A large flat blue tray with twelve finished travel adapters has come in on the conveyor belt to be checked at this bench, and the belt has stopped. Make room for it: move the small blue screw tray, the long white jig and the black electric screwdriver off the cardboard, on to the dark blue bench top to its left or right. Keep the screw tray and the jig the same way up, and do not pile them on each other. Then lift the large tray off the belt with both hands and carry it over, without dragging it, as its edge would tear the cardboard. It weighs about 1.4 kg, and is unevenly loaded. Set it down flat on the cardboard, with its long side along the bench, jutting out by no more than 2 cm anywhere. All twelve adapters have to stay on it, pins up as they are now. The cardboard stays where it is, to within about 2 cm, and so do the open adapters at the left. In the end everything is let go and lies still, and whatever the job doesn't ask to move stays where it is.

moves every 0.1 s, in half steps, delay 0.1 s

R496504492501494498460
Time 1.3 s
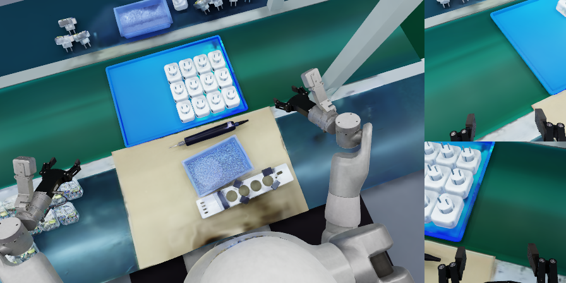C574 R564714353455558568583498556071e596708235 L388713295506556583600499493071e427690176

R490506484499490497460
R480518466496478492470
R470524450497466491489
R467530441496460486500
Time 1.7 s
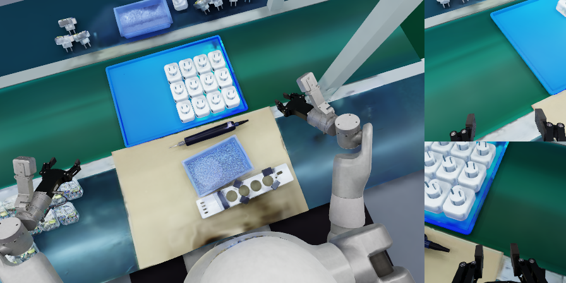C574 R560716348449560562575497566030e600707234 L388713295506556583600499493071e427690176

R465534434494458485500
R464534431494456485500
R466536432494456485500e574460505
R469534429494456485500e578452511
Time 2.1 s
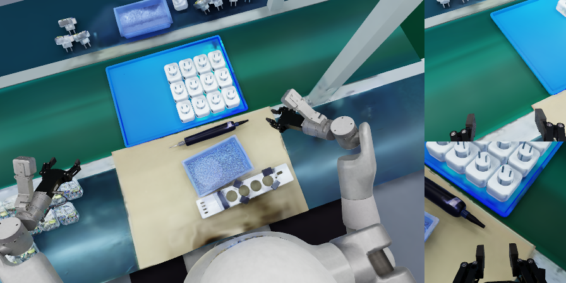C574 R550722333436567539547494588029e613701234 L388713295506556583600499493071e427690176

R478536425495456482500
R479534422497454484500
R480530420496454486500e558448521
R484530415494456485500e562440529
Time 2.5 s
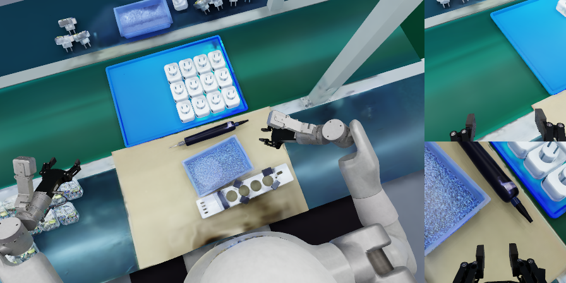C574 R544729317434574515515493599029e624692237 L388713295506556583600499493071e427690176

R493534413495454482500
R492530409497454484500
R491526413496456486500
R491524417496458488500e532448542
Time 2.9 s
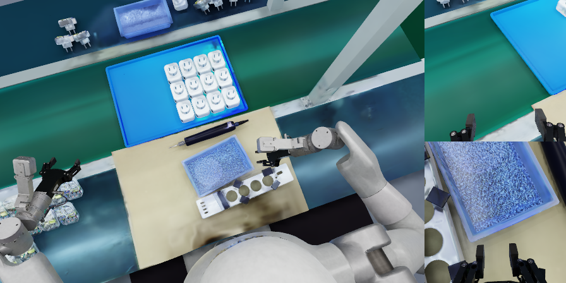C574 R543734300441580495485496599029e632684241 L388713295506556583600499493071e427690176

R493520426497462489500e531446548
R504516451499474489500
R499506470499484496500
R498502487501492498500e506480519
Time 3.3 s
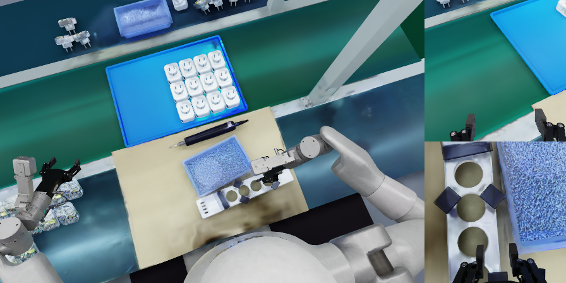C574 R542739286450584479463500593029e636677248 L388713295506556583600499493071e427690176

R499500496e508482515
R504500501
hold
hold
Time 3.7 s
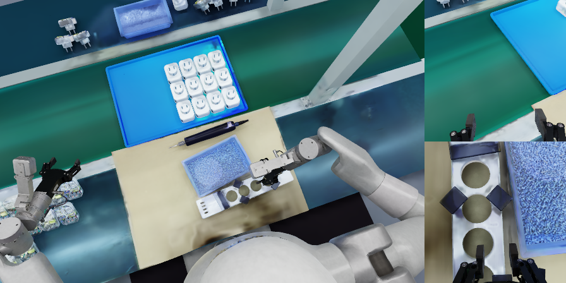C574 R541739286450584479461500592029e637675250 L388713295506556583600499493071e427690176

R496506501502500494500
R494512500503500490500
R484516497506498487500e492496531
R482524496508498484500e489496541
R489526501508498490500
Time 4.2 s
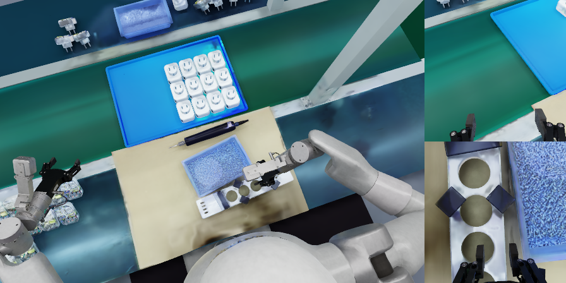C574 R540743285458589481462501592029e635676253 L388713295506556583600499493071e427690176

R487524502
R492520498
R494512498e500492513
R496506499499500502472e502488513
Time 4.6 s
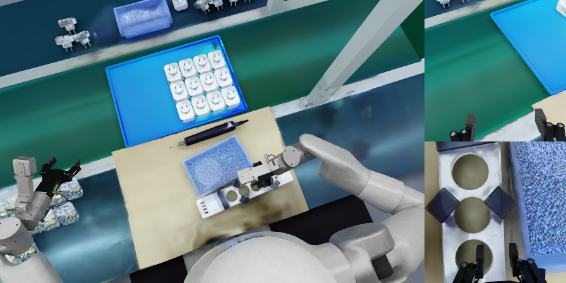C574 R538747284460590483461500592029e634677256 L388713295506556583600499493071e427690176

R503502503500500500472
R501500503500500500484
R500500500500500500485
R500500500500500500485
R501490498
R502480494
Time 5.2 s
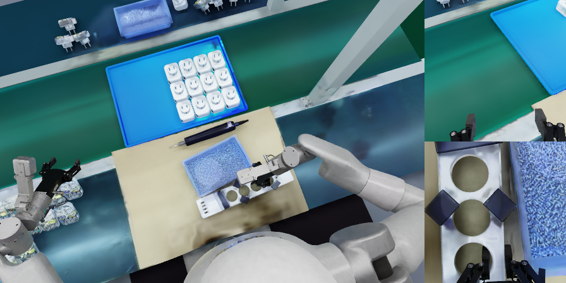C574 R538747285460590483461500592016e634675257 L388713295506556583600499493071e427690176

R502474492
R503474490
R502486494e508480509
R501496496e503486509
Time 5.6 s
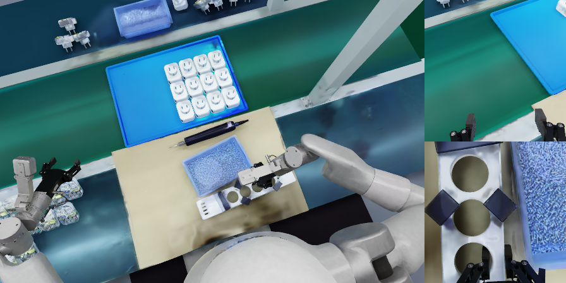C574 R538743283459590483461500592016e636673257 L388713295506556583600499493071e427690176

R503498503
hold
hold
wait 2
R512500508500498500490 L515502501499502502463
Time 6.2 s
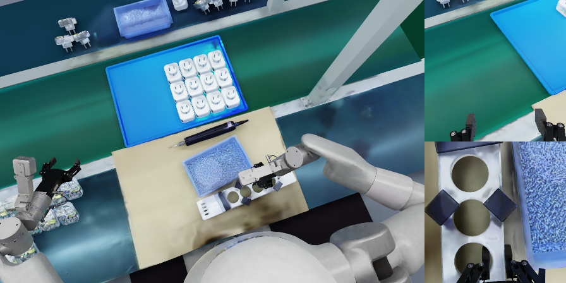C574 R539743283460590483461500592016e636671258 L388713295506556583600499493071e427690175

R523498518500494500490 L527504501501506504463
R555500543501486498490 L561514499502512507476
R576500563501480498490 L591520498501516511494
R597500584503480497490 L614524499502520513500
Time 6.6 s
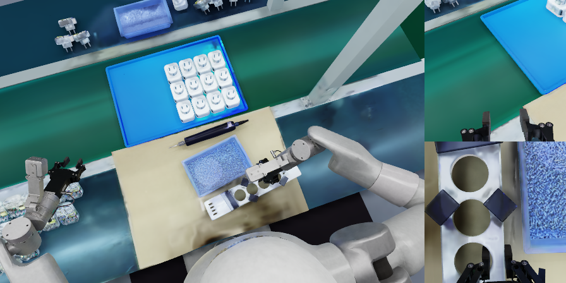C574 R546742288461590479453500588016e638667259 L397714295508555583599503488035e430691173

R602498588503478499490e508460521 L624524501504522514500
R609498586501480498490e503464522 L629526498502524513500
R613498585501482498490 L630524496501524515500
R615498573503492499490 L628524496501524515500
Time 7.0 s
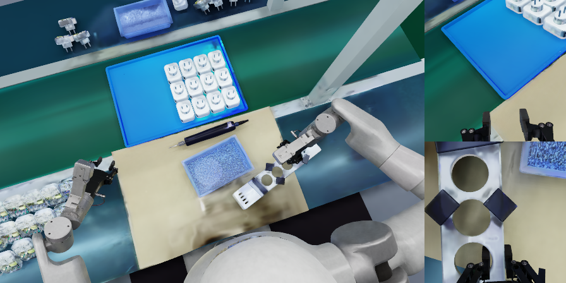C574 R571742306466590472436501577016e639660262 L424719295516555582594517470035e436693166

R617500560 L630524494502524513500
R629500542501508498490 L630524490504524514500
R631502530501516498490e518446491 L631524486504526514500
R637504513499526497490e522434484 L628524481503526511500
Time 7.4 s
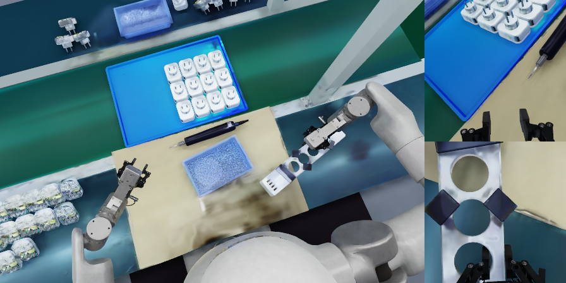C574 R594742315464589474440499580016e641653262 L450724294524555580585529455035e439692162

R641500506499532496490 L627522479504526512500
R644502499499532496490 L626522474504528514500
R644506492499532496490 L628522470504528514500
R630506494499530496490 L626520468504528514500
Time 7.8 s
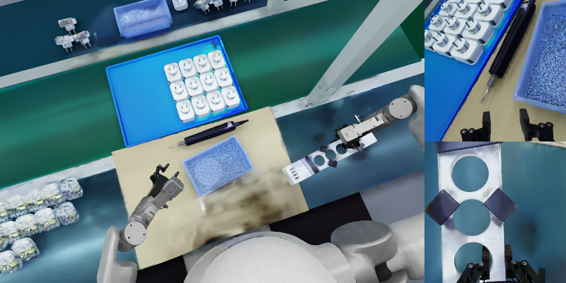C574 R621742317459590483460498591016e644644259 L476728289532556576571539441035e440692161

R616506494497526497490 L628520464504530512500
R571522494497516497490 L625518465504530512500
R533540494499508497490 L625520465504528514500
R508536496 L615514470504526512500
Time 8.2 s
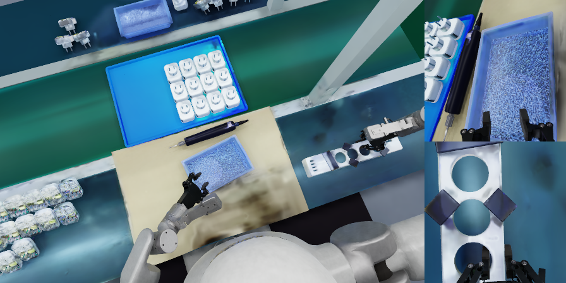C574 R637744316459590488471500596016e644644259 L498732283540558571555547431035e440693163

R503524497 L606514472504524508500
R498510499499500502523 L574512480503516505500
R498504499499500502523 L546506488501510504500
R500502500500500500518 L521502494
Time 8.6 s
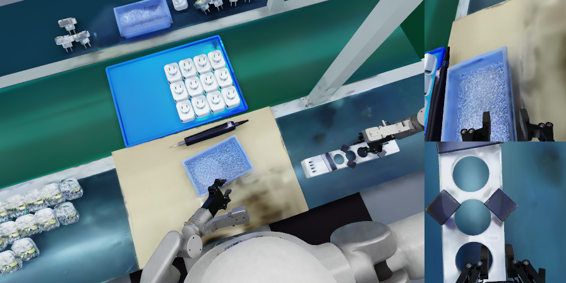C574 R638748316458590487472500596027e644648259 L516735278546559566541552425035e443697167

L509500499
hold
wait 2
R502488501 L501508504499498504500
R502472501 L499516508496496505500
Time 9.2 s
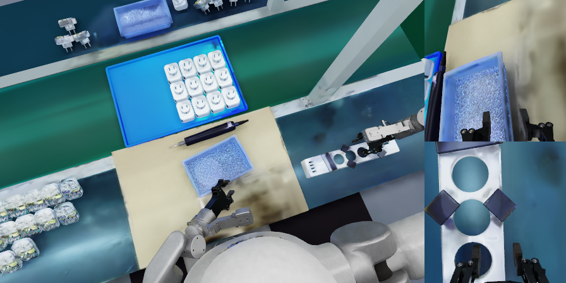C574 R638747316458590487472500596037e644646259 L517736278545560566540553425035e444699169

R500450500500500500523 L503530518492492512500
R496436501500500500523 L501544528490488518500
R455456502500500500514 L506536527494492513500
R413480503499500502500 L501532521498494508500
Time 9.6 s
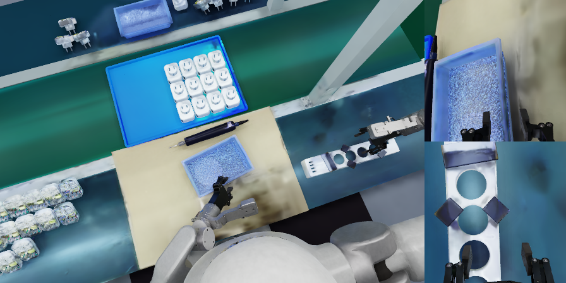C574 R635738317457590488472499596059e645640258 L517743282536567565540552424035e448702173

R384490500496496505500 L496530518
R379492502496496505500 L493528515
R371490508499496508500 L492516512
R367492507499498508500 L493508508
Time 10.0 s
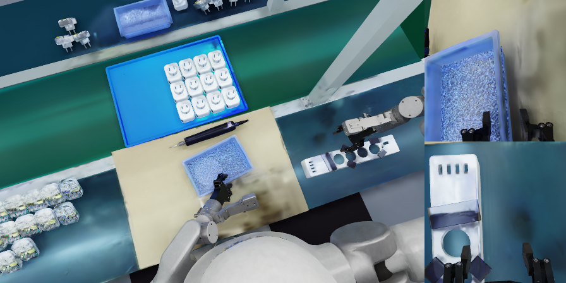C574 R609736318455588486472501596060e645639258 L516749285533569565540552425035e451704176

R367492507499498508500 L498502506500500500465
R367490509499496508500 L499500504500500500465
R366490511499496508500 L499500502500500500478
R363490512501496509500 L497498503500500500488
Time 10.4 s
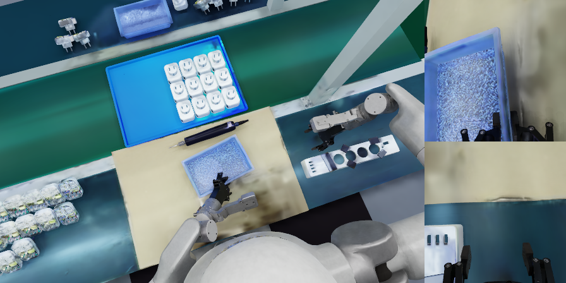C574 R587735319453587485471501596060e643646260 L516750285533569565540552424012e451704177

R363492512500496506500 L497498503500500500488
R363492514 L497498503500498500488
R360490517503496505500
R362492518503494503500
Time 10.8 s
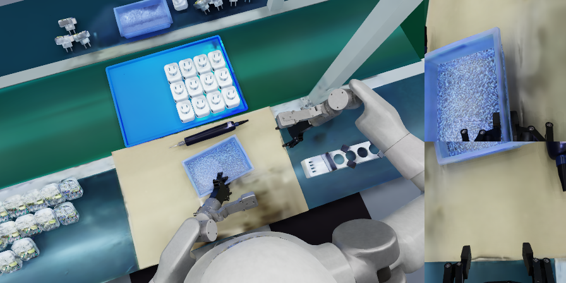C574 R561735322451586484470501596060e636660267 L516750285533569564540552424012e451704177

R363492520 L497490501
R362492522502496501500 L497482501
R364494523501494496500e411520574 L498470493
R364494525501494496500e404506576 L500460487
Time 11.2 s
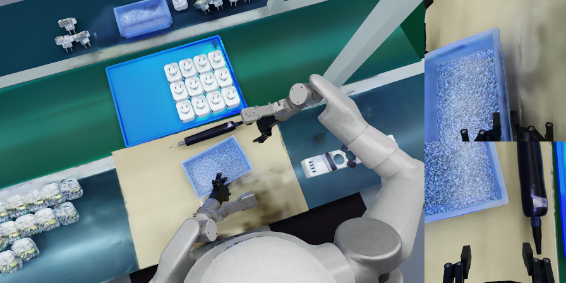C574 R532736326454587483468502595060e619672280 L515748284531570564540551424012e450704176

R378490532505494497500 L505462485
R386492526504494499500 L504472487
R420496514 L504480495
R448496506501498498500e460478531 L504486501
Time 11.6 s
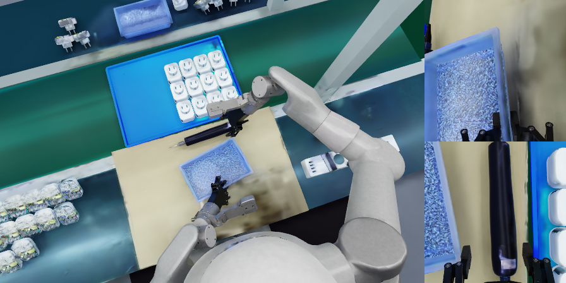C574 R510735331456588484465500594060e603673290 L515745281532570564540551424012e448703175

R478498503e485476520 L505488504
R496494507 L505486504
L505486504
L505486504
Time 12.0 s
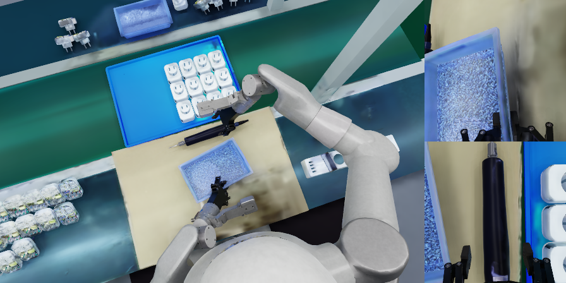C574 R508734332457589484465500594060e600671293 L515744281532570564540551424012e448703174

L505492504
L503494503
L503496503
L501496503
L501496503
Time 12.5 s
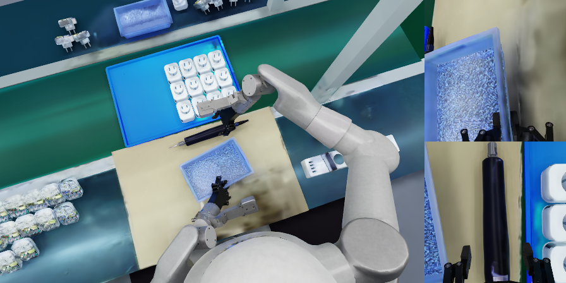C574 R508735332457589484465500594060e600671293 L515743281532569564540551424012e448703174

hold
hold
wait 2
L487500494
L473500487
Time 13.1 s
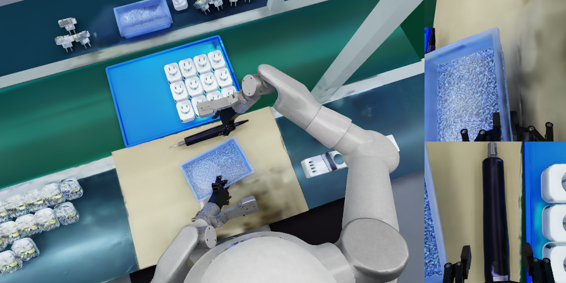C574 R508735332457589484465500594060e600670293 L515743281533569565540552425012e446701173

L439502469
Re505478510 L414502455
R496512499e501478511 L392504445
R500518506 L383504439
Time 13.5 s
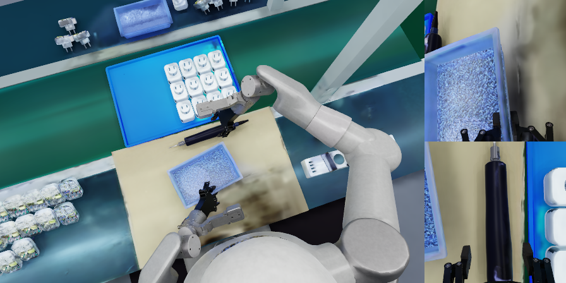C574 R507735331457589484465500594060e600669294 L503742275533568565541552425012e439693165

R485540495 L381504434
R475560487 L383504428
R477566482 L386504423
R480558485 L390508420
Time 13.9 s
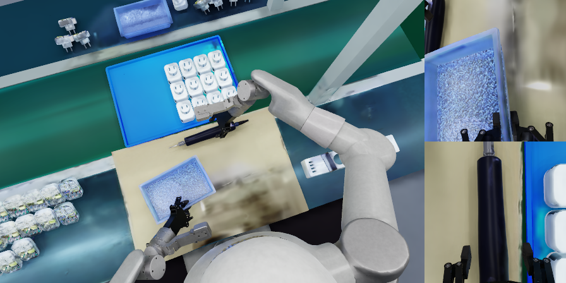C574 R505743332457589485465499594060e597671294 L479741262533567566542552426012e424668153

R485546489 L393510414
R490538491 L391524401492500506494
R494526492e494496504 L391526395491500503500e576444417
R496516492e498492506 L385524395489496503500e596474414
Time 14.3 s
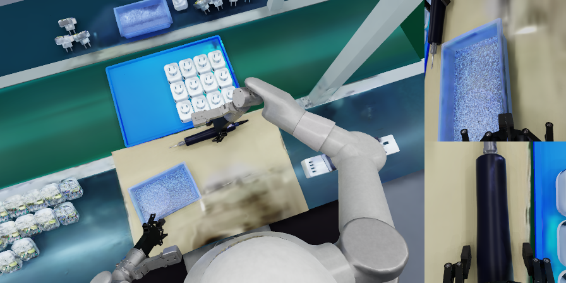C574 R502752330457589484465500594060e593674293 L460739247535566567539555426000e420644148

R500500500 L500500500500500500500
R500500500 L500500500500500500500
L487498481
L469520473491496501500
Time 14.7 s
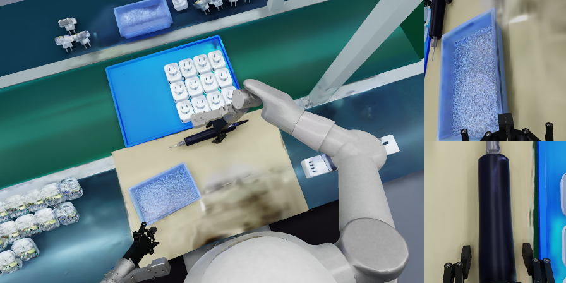C574 R502753330457589484465500594060e593674294 L454738243536564568539555427000e429643140

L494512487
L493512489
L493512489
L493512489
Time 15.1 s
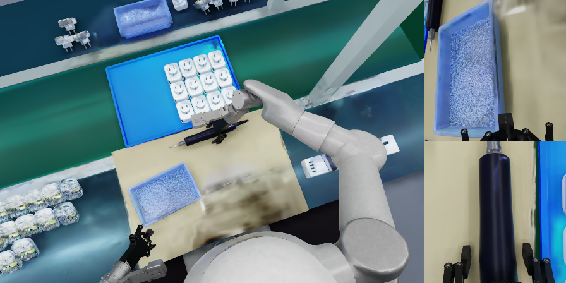C574 R502753329457589484465500594060e593673294 L453739241535565567540554426000e430642139

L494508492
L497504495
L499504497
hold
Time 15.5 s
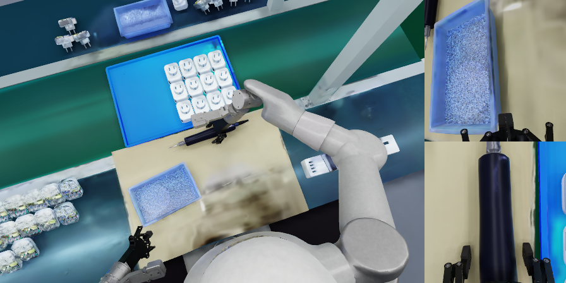C574 R502753329457589484465500594060e593673294 L452740240535567566540553425000e429642139

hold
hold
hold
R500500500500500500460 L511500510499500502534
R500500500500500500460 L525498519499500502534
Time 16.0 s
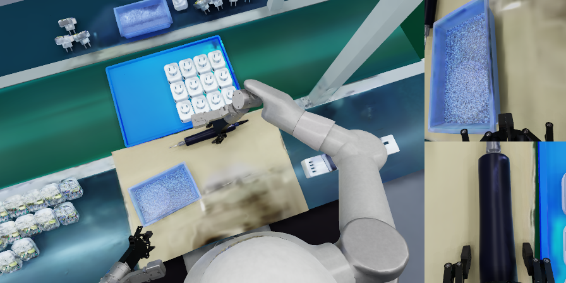C574 R502753329457589484465500594047e593673294 L452741241534567566540553425008e429644139

R500500500500500500460 L553496538499502502526e515548494
R500500500500500500463 L569496552499500502507e512566502
R500500500500500500463 L575488567
R500500500500500500463 L577492561500502500500
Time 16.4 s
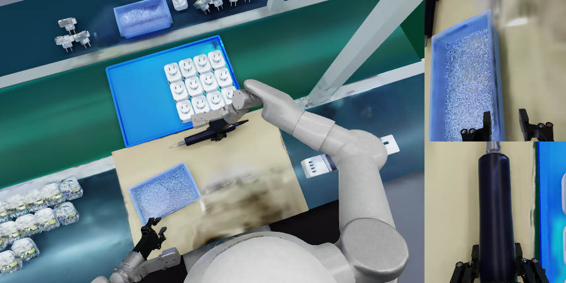C574 R502753329457589484465500594038e593673294 L463741248532569565540552425034e430652141

R500492500 L546512551
R500486500 L519528544
R498470499 L498538531
R496458501 L492532525
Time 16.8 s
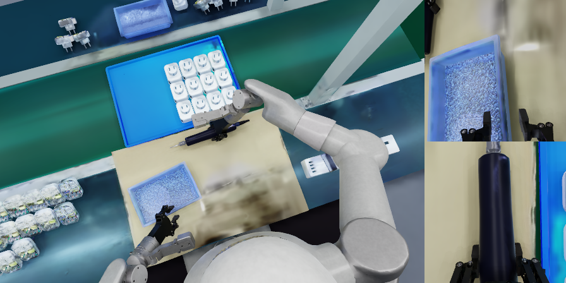C574 R503752329458589484465501594038e594673294 L470745257533569564539552424034e426663148

R492460504e507476511 L492520516
R494470504e503478509 L497510510
R496482505 L501504504502500501466
R495490503 L499502502501500503466
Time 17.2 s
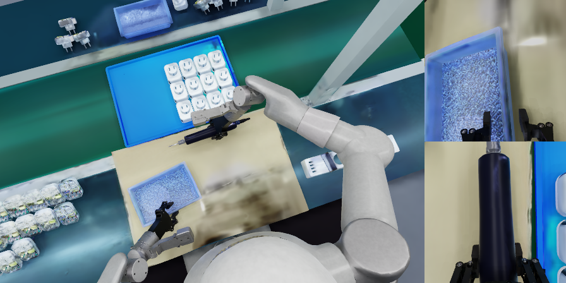C574 R503747329457589484465500594038e595669295 L469749260533569564539552424027e427668150

R496492501 L499500502500500500479
R496492501 L499498504502500501489
R494492500 L499498504502500501489
R496494501 L499498504502500501489
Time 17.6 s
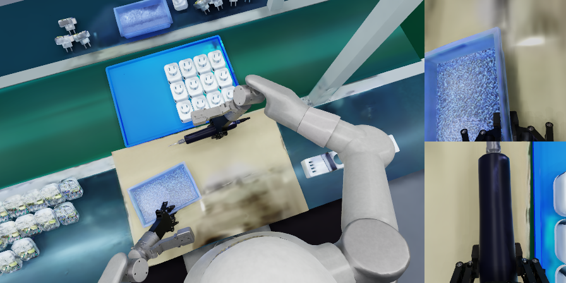C574 R503746329457589484465500594038e595669296 L470749260533569564539552424011e427668150

R496496501 L499484504
R496498499 L499472504
L500460506
L503454511
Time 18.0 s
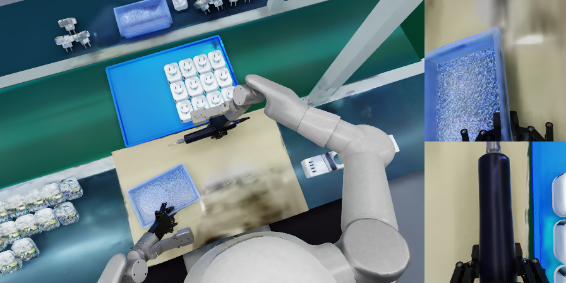C574 R502746330457589484465500594038e595669296 L469747259533570563539551423011e426666149

L503468509
L501482509
L501486509
L501486511
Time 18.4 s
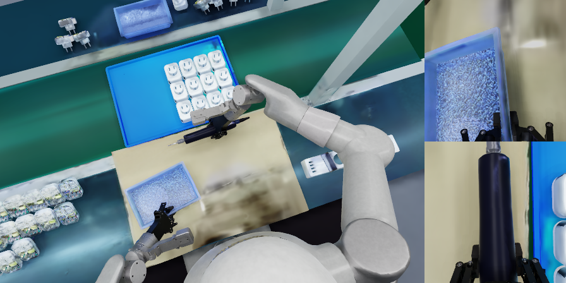C574 R502746329457589484465500594038e595669296 L469744259533570563539551423011e426664149

L503486509
L503486509
L501490509
L500494506
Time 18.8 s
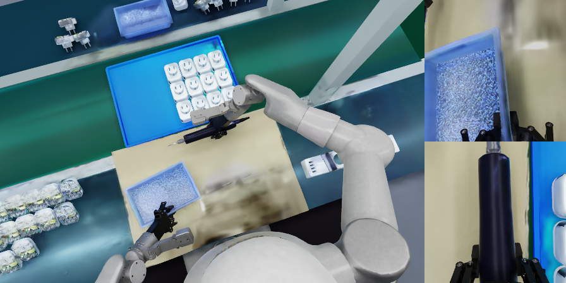C574 R502746329457589484465500594038e595669296 L469743259533570564539552424011e425664149

L501496504
L501496503
hold
hold
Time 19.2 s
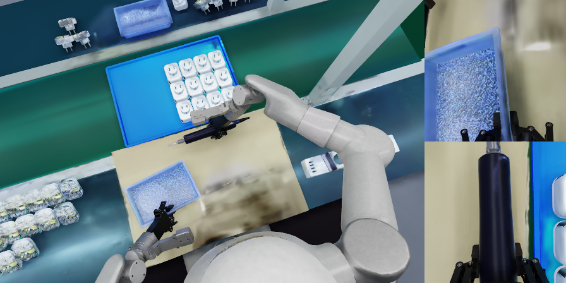C574 R502746329457589484465500594038e595669296 L469743260533569564539552424011e425664149

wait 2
R515498499 L494500494
R530498497500502500490 L487500487
R572500498501506498490 L473502468
R602502496501510498490 L461504453
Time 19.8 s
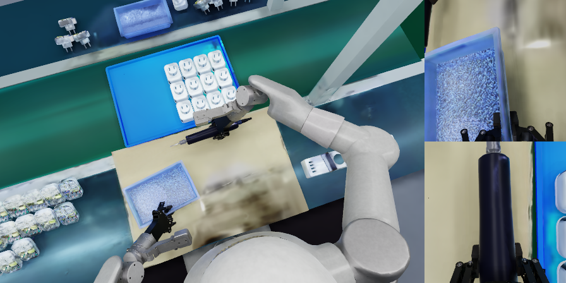C574 R507745328456589484466500594038e602668293 L467741258534568565539553425011e426660147

R630504496499512497490 L445508436
R638504495499512497490 L438506427496496501490
R642502496501512498490 L429508422496494501490
R643502494501512498490 L425506421e574474447
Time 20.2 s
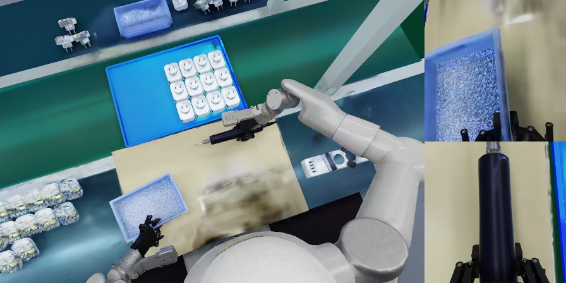C574 R529745327455588487472500596038e618664286 L457741247533568565539553425011e429650141

R644504497499512497490 L420506423e577492452
R645504499499512497490 L416506430497494501490
R644504503501512496490 L414506436
R645504508501514496490 L413506438e532510485
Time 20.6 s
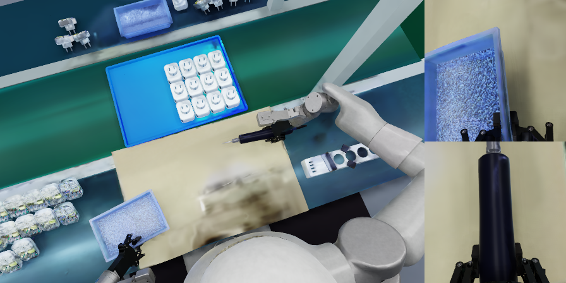C574 R557745326454588490479500598038e633656275 L442741233533568565539553425011e440646133

R644504511499514497490e536470453 L409506443e531526489
R645504514499512496490e528474459 L404502452499494502490
R644508509499512496490 L404502454
R645508508497514497490 L407506450e491528510
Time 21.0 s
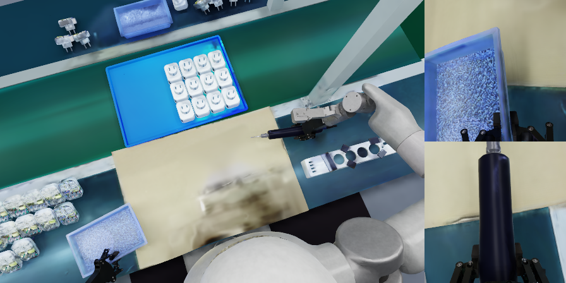C574 R587745329454588494487499599038e640649266 L422742220532569565540553425011e442649132

R644504511499514497490 L416506455e495538509
R642506511499512496490 L422500468
R616512506499510496490 L447512481
R589518504499508497490 L467526485
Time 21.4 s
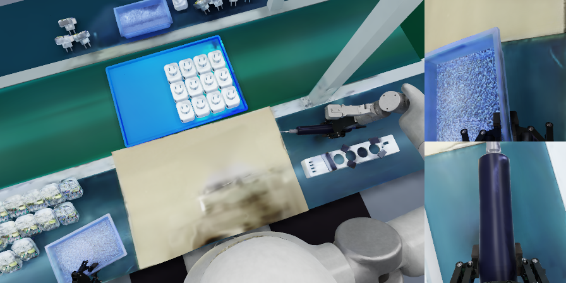C574 R610745332454589498493499600038e642647264 L409743213532569565539552425011e440653134

R547534499 L487530494e499534510
R520546498 L494530498e504534508
R504538495 L498522499
R506524496 L497514497
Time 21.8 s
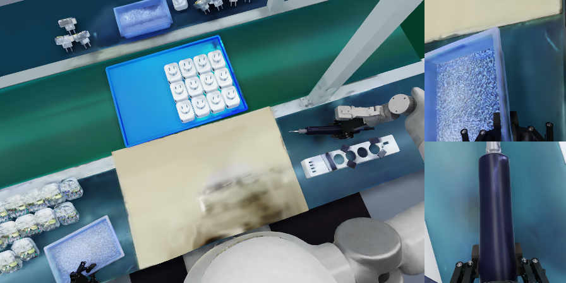C574 R618752332454589498496499600038e640651265 L407748212532570564539552424011e439658136

R507512498499502497517 L498506499503498499519
R508504496499502497517 L499502497501498498519
R508502496499500497515 L498506493498498499515
R509502497 L500512487
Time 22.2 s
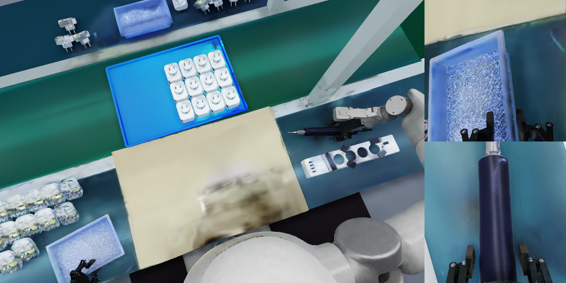C574 R617753332454589499496500600053e640652266 L406748214532568567539554426029e439660137

R509502497 L500512487
R508504496 L500508487
R508504496 L502506492
R506502496 L501504496
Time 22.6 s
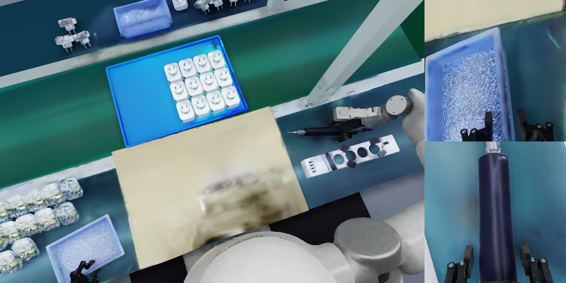C574 R618753332454589498496500600054e640652266 L406749213531569566540553425030e439659137

L501502496
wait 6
R500490500 L504488495
R497480501 L506476487
R494458504 L510458482
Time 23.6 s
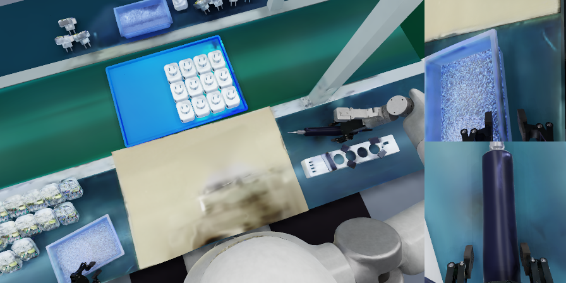C574 R619753331455589497496501600054e640651265 L407748211532569565540553425030e440658136

R492442506 L511446478
R485438508503504503464 L507440504499494496494
R474442508503508505464 L502436532500490494494e514476488
R441462512499516508476 L502462577502482488500e509518499
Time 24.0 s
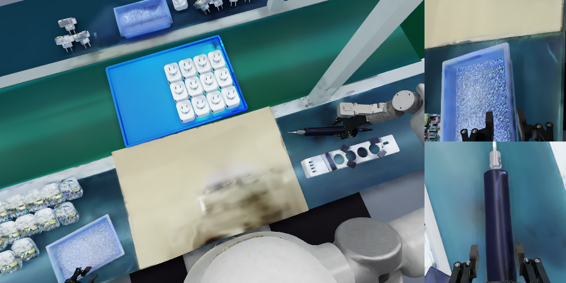C574 R616743331454589498498501600033e643645263 L408737211531568566544552426027e442651133

R415478516498526512494 L495484616506468483500
R396488514499528515500 L503492632506468481500
R395494512498530514500 L505492632506468481500e484552524
R393496511495530515500 L505494632507468479500e482560528
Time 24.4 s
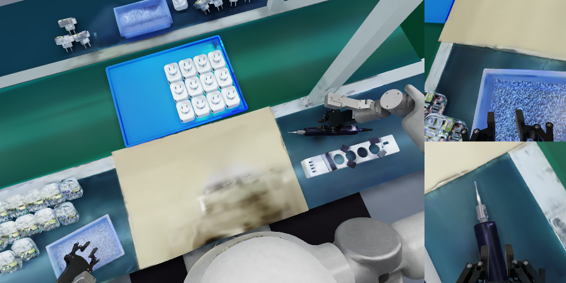C574 R596738335446584509521504598019e643643261 L407734236521564574568545442025e440657136

R392496515497530516500 L504490634509468480500
R393496526497530516500 L504492634504470482500
R395498531497532516500 L507494633502470482500
R400498543497532516500 L509494633503470484500
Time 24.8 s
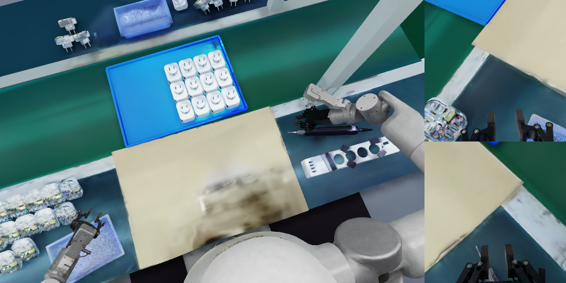C574 R575738341441578521545509589019e642647263 L407734262510560580586534463025e434668144

R405498545495532515500 L511496634501470484500
R411498559496532518500 L513494635499472483500
R415498567497532516500 L510492636499472485500
R424502578495534515500e456576530 L508494635498470487500e496588614
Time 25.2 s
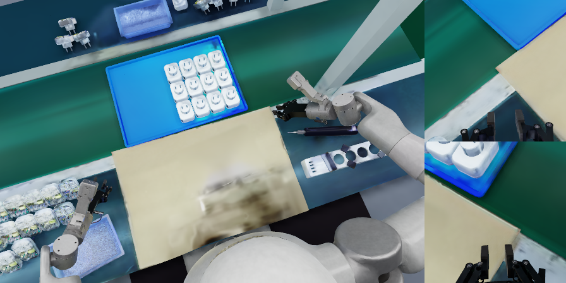C574 R560739351440574532562517577019e638655268 L408735285500561579595524482025e429679158

R427500581495534515500e448580531 L512494637496470486500e515590629
R432510579492536516500 L514492637497470484500
R430506580492534516500 L511492638497470484500
R430500586495534515500 L512496637497470484500
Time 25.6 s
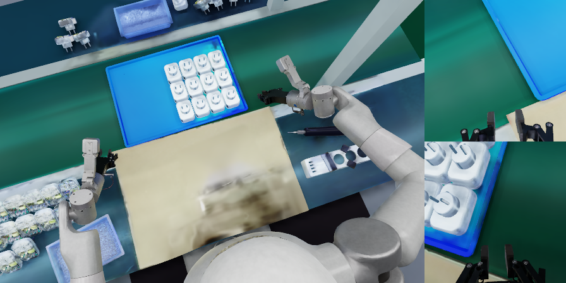C574 R546740370444570546579528554019e625670275 L409737314487567573599511508025e433696189

R427498588497534516500 L514494637496470486500
R433498575496530513500 L514494625494474485500
R441496563496526511500e420540524 L513494614496476486500
R460494546499516510500e443528515 L507494580498482493500
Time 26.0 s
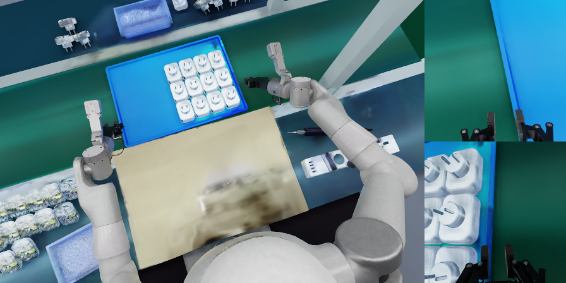C574 R536741384450567555587535536019e613678281 L410738336480571567597503526025e441701215

R470498526498510508500 L508494551498490493500
R489498515499506502500 L498498520499494497500
R491492508 L496496507
R499494504 L496498501
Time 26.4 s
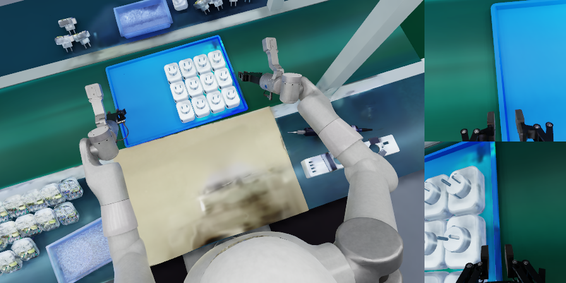C574 R532741388451566557587538530019e605681283 L412738345478573565595500532025e446699227

R499496504 L496498499
R499496504 L496498499
R499496504 L496498499
R499496502
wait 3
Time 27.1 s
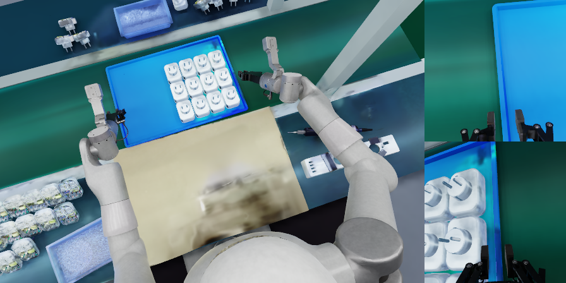C574 R532741389451566557587538530019e604681284 L412737345478573565595500532025e446699228

hold
R496510507 L498508508
R489518513 L496516513
R478534522 L496532526
R469542532499500502500 L494544538
R470536526 L491548539
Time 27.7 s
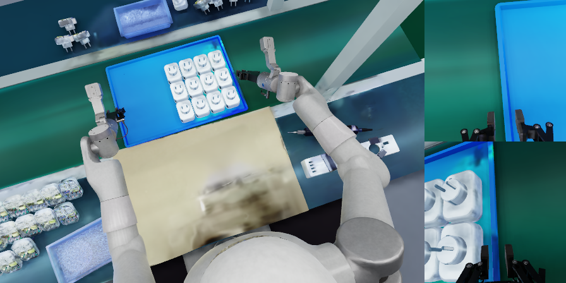C574 R529747393451566558587539529019e598682286 L409744350477573565594501533025e446697231

R475526517 L491546539
R486522510 L498536527
R488520504 L503524518
R491516501502500501494 L503520509
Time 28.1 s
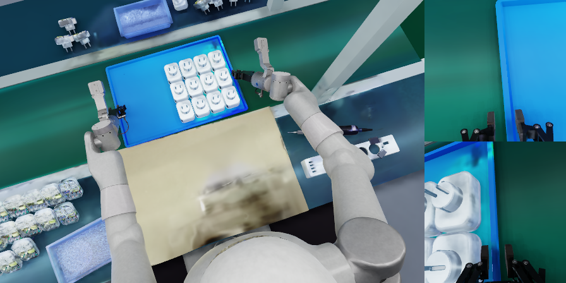C574 R526752396451566558587539529019e591682289 L407751355477573565594501533025e445693237

R492514499500500500494 L504518506
R495514496 L505514504
R495508496 L505510504
R497506497500498500487 L506508502501502498476
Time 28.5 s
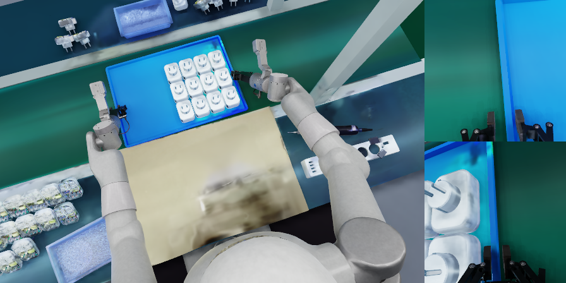C574 R525754396451565558587540529013e589682289 L407754356477572565594501533024e446692239

R499506497500498500487 L507508498499502497476
R497504497500500500492 L505506497498500499488
R497504497501500498492 L501504498498500499495
R497504497500500500492 L501504498498500499495
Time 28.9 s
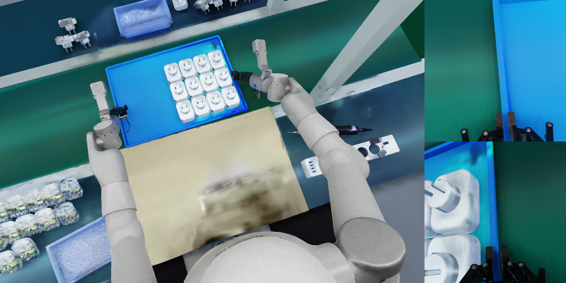C574 R525754396451565558587539529009e588682289 L407754356478572565595500533006e446692239

R499504497 L503504499500500500495
R498498499 L502498501
R497490501 L501490503
R497478503 L501478504
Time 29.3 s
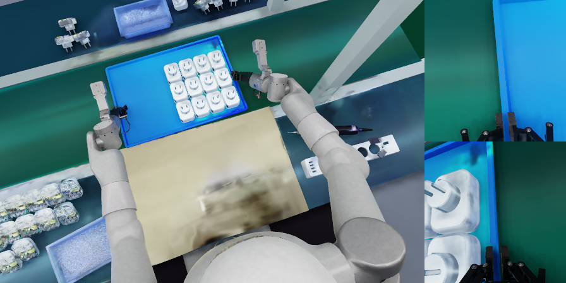C574 R525754396451565558587539529009e589682289 L407754356478573565595500533006e446692239

R496464505 L499464508
R495456509 L498458512
R494454511 L496456513
R493466508 L497470510
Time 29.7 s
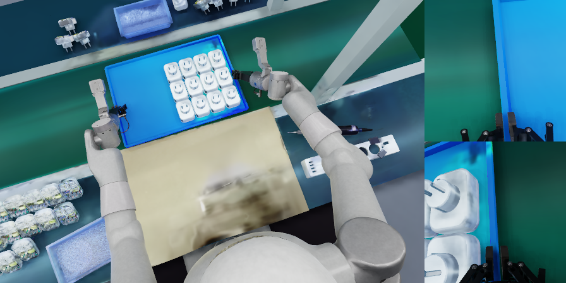C574 R525751396452567557588538529009e590681289 L408750355478574564595501532006e445692239

R495476509 L497480510
R495482509 L499486510
R495480509 L499484510
R495480509 L499484510
R494480511 L499482510
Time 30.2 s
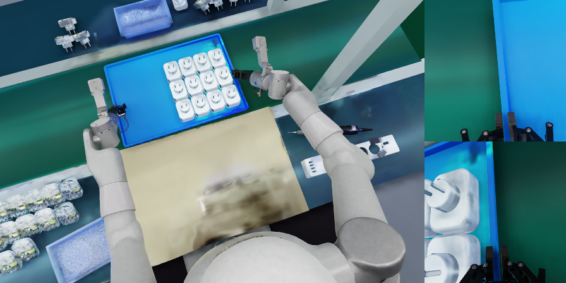C574 R525749396452567557588539529008e591681289 L408749356478574564595500532006e445692238

R495484509 L498486508
R496488507 L498490506
R497492503 L499496504
R497494501
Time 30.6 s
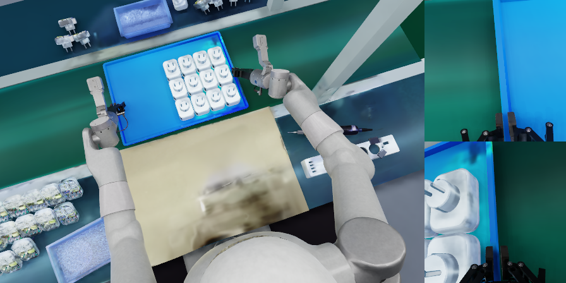C574 R525748397451565558587539529008e591681289 L407747357478573565595500533006e445691239

R497496501
hold
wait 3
R501498490 L505500491
R504496482 L508498482
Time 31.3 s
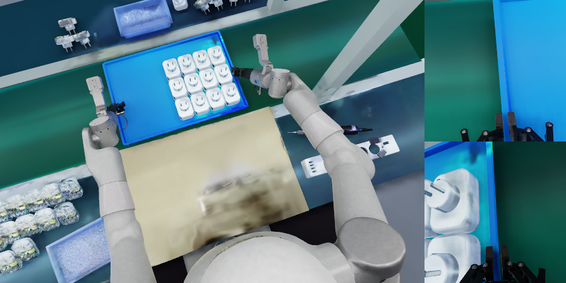C574 R524747396451565558587539529009e594682288 L407747356478572565595500533006e445693237

R516498457 L518498459
R522498438 L526498441
R532502416 L534500421
R539504401 L539500407
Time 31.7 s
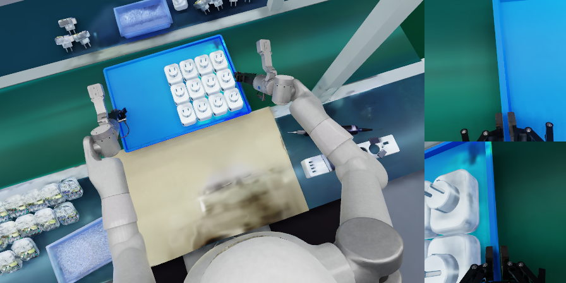C574 R528745386451565559587540529009e604684281 L411745345477572565594500533006e447699226

R541508394 L541504400
R542510392e576508424 L541506400
R542512392e570502422 L541506400
R542514392 L541506400
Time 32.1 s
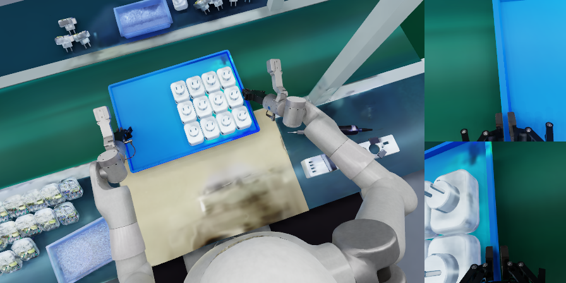C574 R536744366451564559587540529009e620683268 L419744326477572566594500533006e452707206

R543514390 L542508398
R543512390 L541508400e519500397
R543512390 L542508398e515492396
R543514390e555450442 L542506398
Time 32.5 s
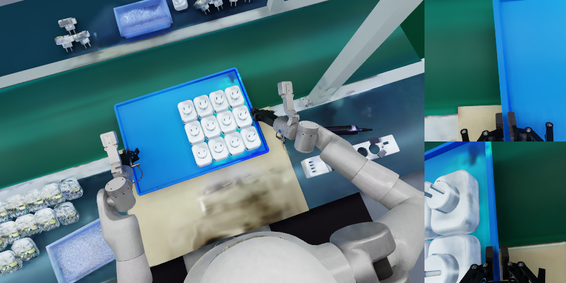C574 R543744346451564559587540529009e633676256 L426745305477572566594500533006e457707186

R543514390e551444447 L541506400498502499495
R541516387 L541508400
R539518393495498496492 L538510403
R537520399496498494492 L536512409
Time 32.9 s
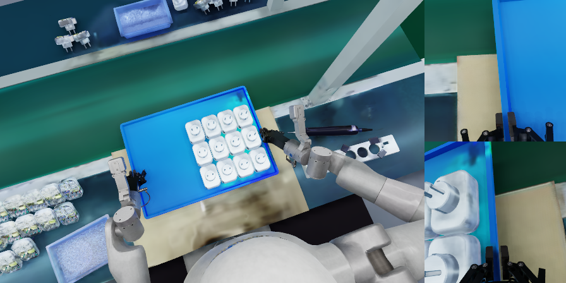C574 R551744326451564559587540528009e642664248 L434745286478572566595500532006e462702166

R536522404 L534514414
R535524406 L534516414
R532522414 L532514422
R530522421 L529514430
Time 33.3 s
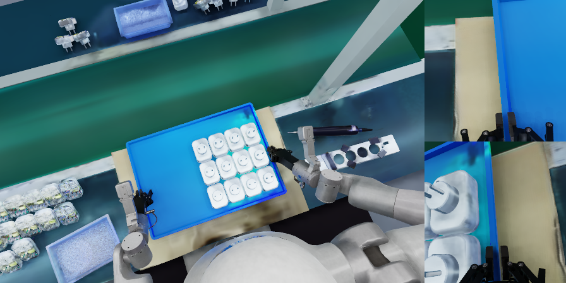C574 R557746311452564560587540528009e646654247 L440747270478572566595499533006e466693150

R520528446e504492487 L519520456
R511536466e502518473 L510528476
R506530483 L505524491
R504524487 L504518495
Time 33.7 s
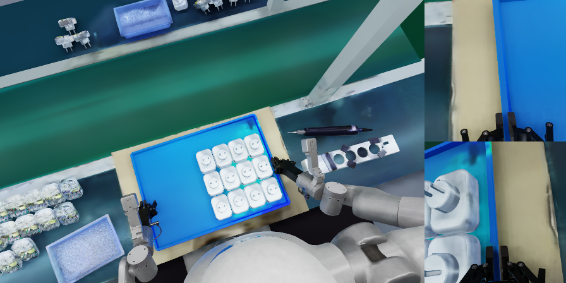C574 R559751304452565559587539528008e647652246 L442752264478573565595499532006e468687145

R502512492 L503508499
R502506494 L503504499
R502506492 L503504497
R502506492 L503504497
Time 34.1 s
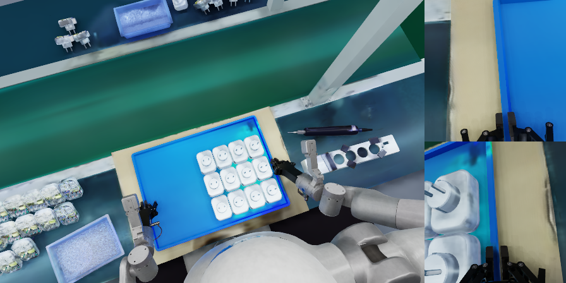C574 R559752304452565559587539528008e647654245 L442752264478572566595499532006e468687145

R502506492 L503504497
R502506492 L503504497
R502504492 L503502497
R502504494 L503502497
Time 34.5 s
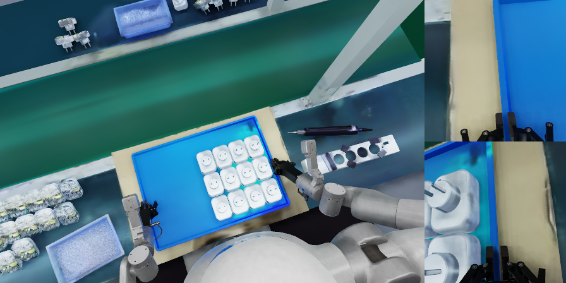C574 R560752304452565559587539529008e647654245 L442752264478572566595500532006e468687145

R502504494 L501502496
R502504494 L501502498
R502504494
R501504496
R501504496
R501504496
R501504496
R501504496
R501504496
R501504496
R501504496
R501504496
R501504496500500500514 L501502498500500500515
R501504496500500500507 L501502498500500500515
L500500500500500500512
R504504501
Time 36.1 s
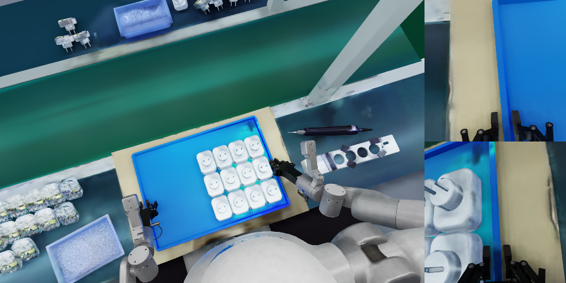C574 R559752303451565559587539530014e647653245 L442752264478572566595499532018e468687144

R504504501
R504504501
R504504499
R508494502 L499494502
R509484505 L497484503
R513462525502498501521 L482462517503502503531
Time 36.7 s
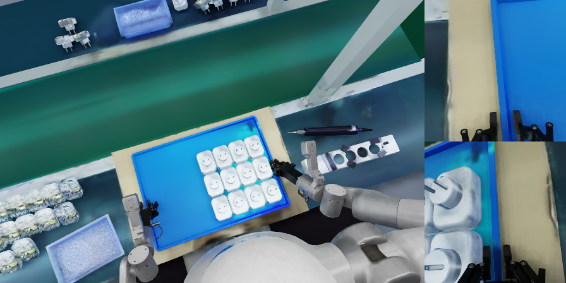C574 R560751302451566557587540529014e646649248 L444752264480574564595499531020e467688145

R515444545506498500521 L463440534509504505530
R518434567513496500513 L442426548515506507519
R516428579516492503500 L429422557518508508500
R516432579516492501500 L430430553516508509500
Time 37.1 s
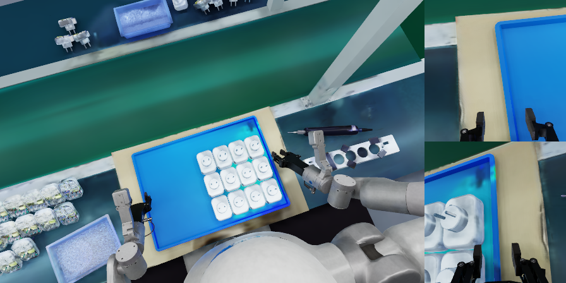C574 R562739313448561559585542532035e644635259 L435740272483569571597498526049e461689147

R515438570515494499500 L437440545514506509500
R510454554511496499500 L456454532513504506500
R505466542509498499500 L470468522509502505500
R503480524506500500500 L481482513505500504500
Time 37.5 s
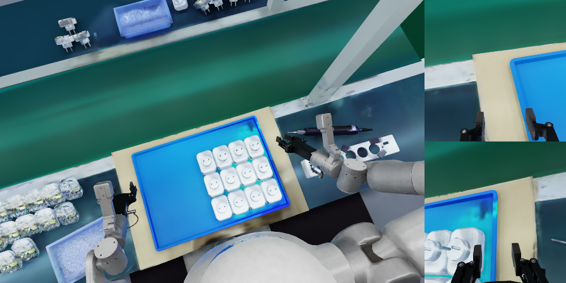C574 R564731322446559560584540536035e639624267 L428733278484564575598498522049e455690150

R501488515 L487486506
R502492513 L492490504
R502492513 L494490504
R500492513 L494490504
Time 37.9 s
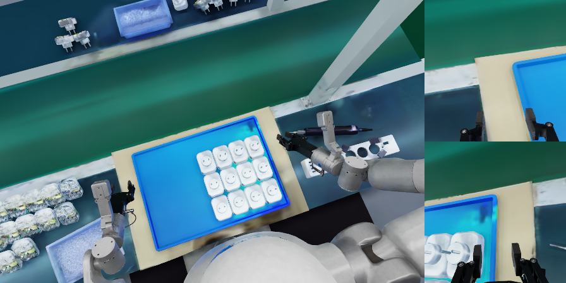C574 R565731322446558561584540537035e639623268 L427732278484563576598499522049e454690151

R500490513 L494490504
R501492509 L494492504
R501496504 L495494503
L496496501
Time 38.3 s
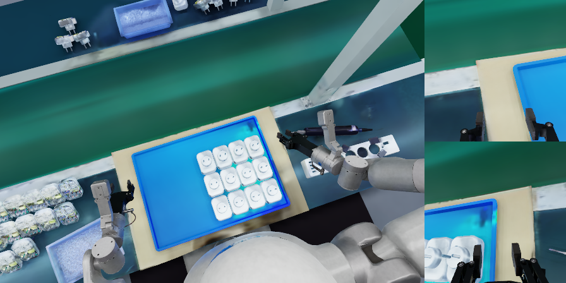C574 R565730323446557562584540537035e639623268 L426731278483563576598499522049e454691151

hold
hold
hold
hold
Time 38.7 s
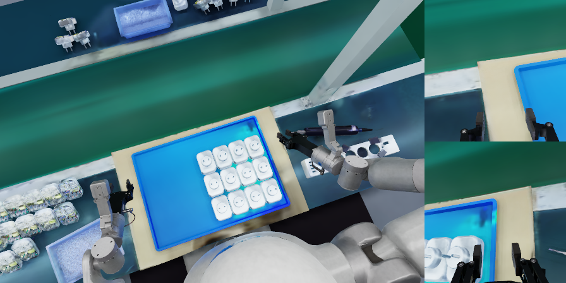C574 R565730323446557562584540537035e639623268 L426731279483562576597500522049e454691151

hold
hold
hold
hold
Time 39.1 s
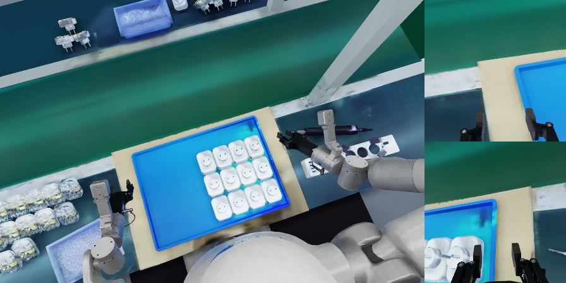C574 R565730323446557562584539537035e639623268 L426731278483562576597500522049e454691151

hold
hold
hold
hold
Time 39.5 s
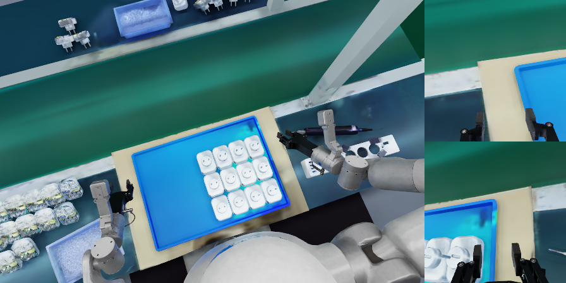C574 R565730323446557562584539537035e639623268 L426731278483562576597500522049e454690151

hold
hold
hold
hold
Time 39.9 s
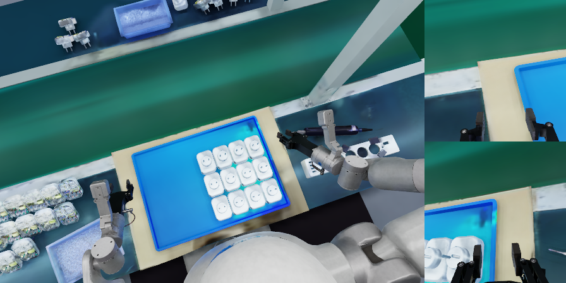C574 R565730323446557562584539537035e639623268 L426731278483562576597500522049e454690151

done
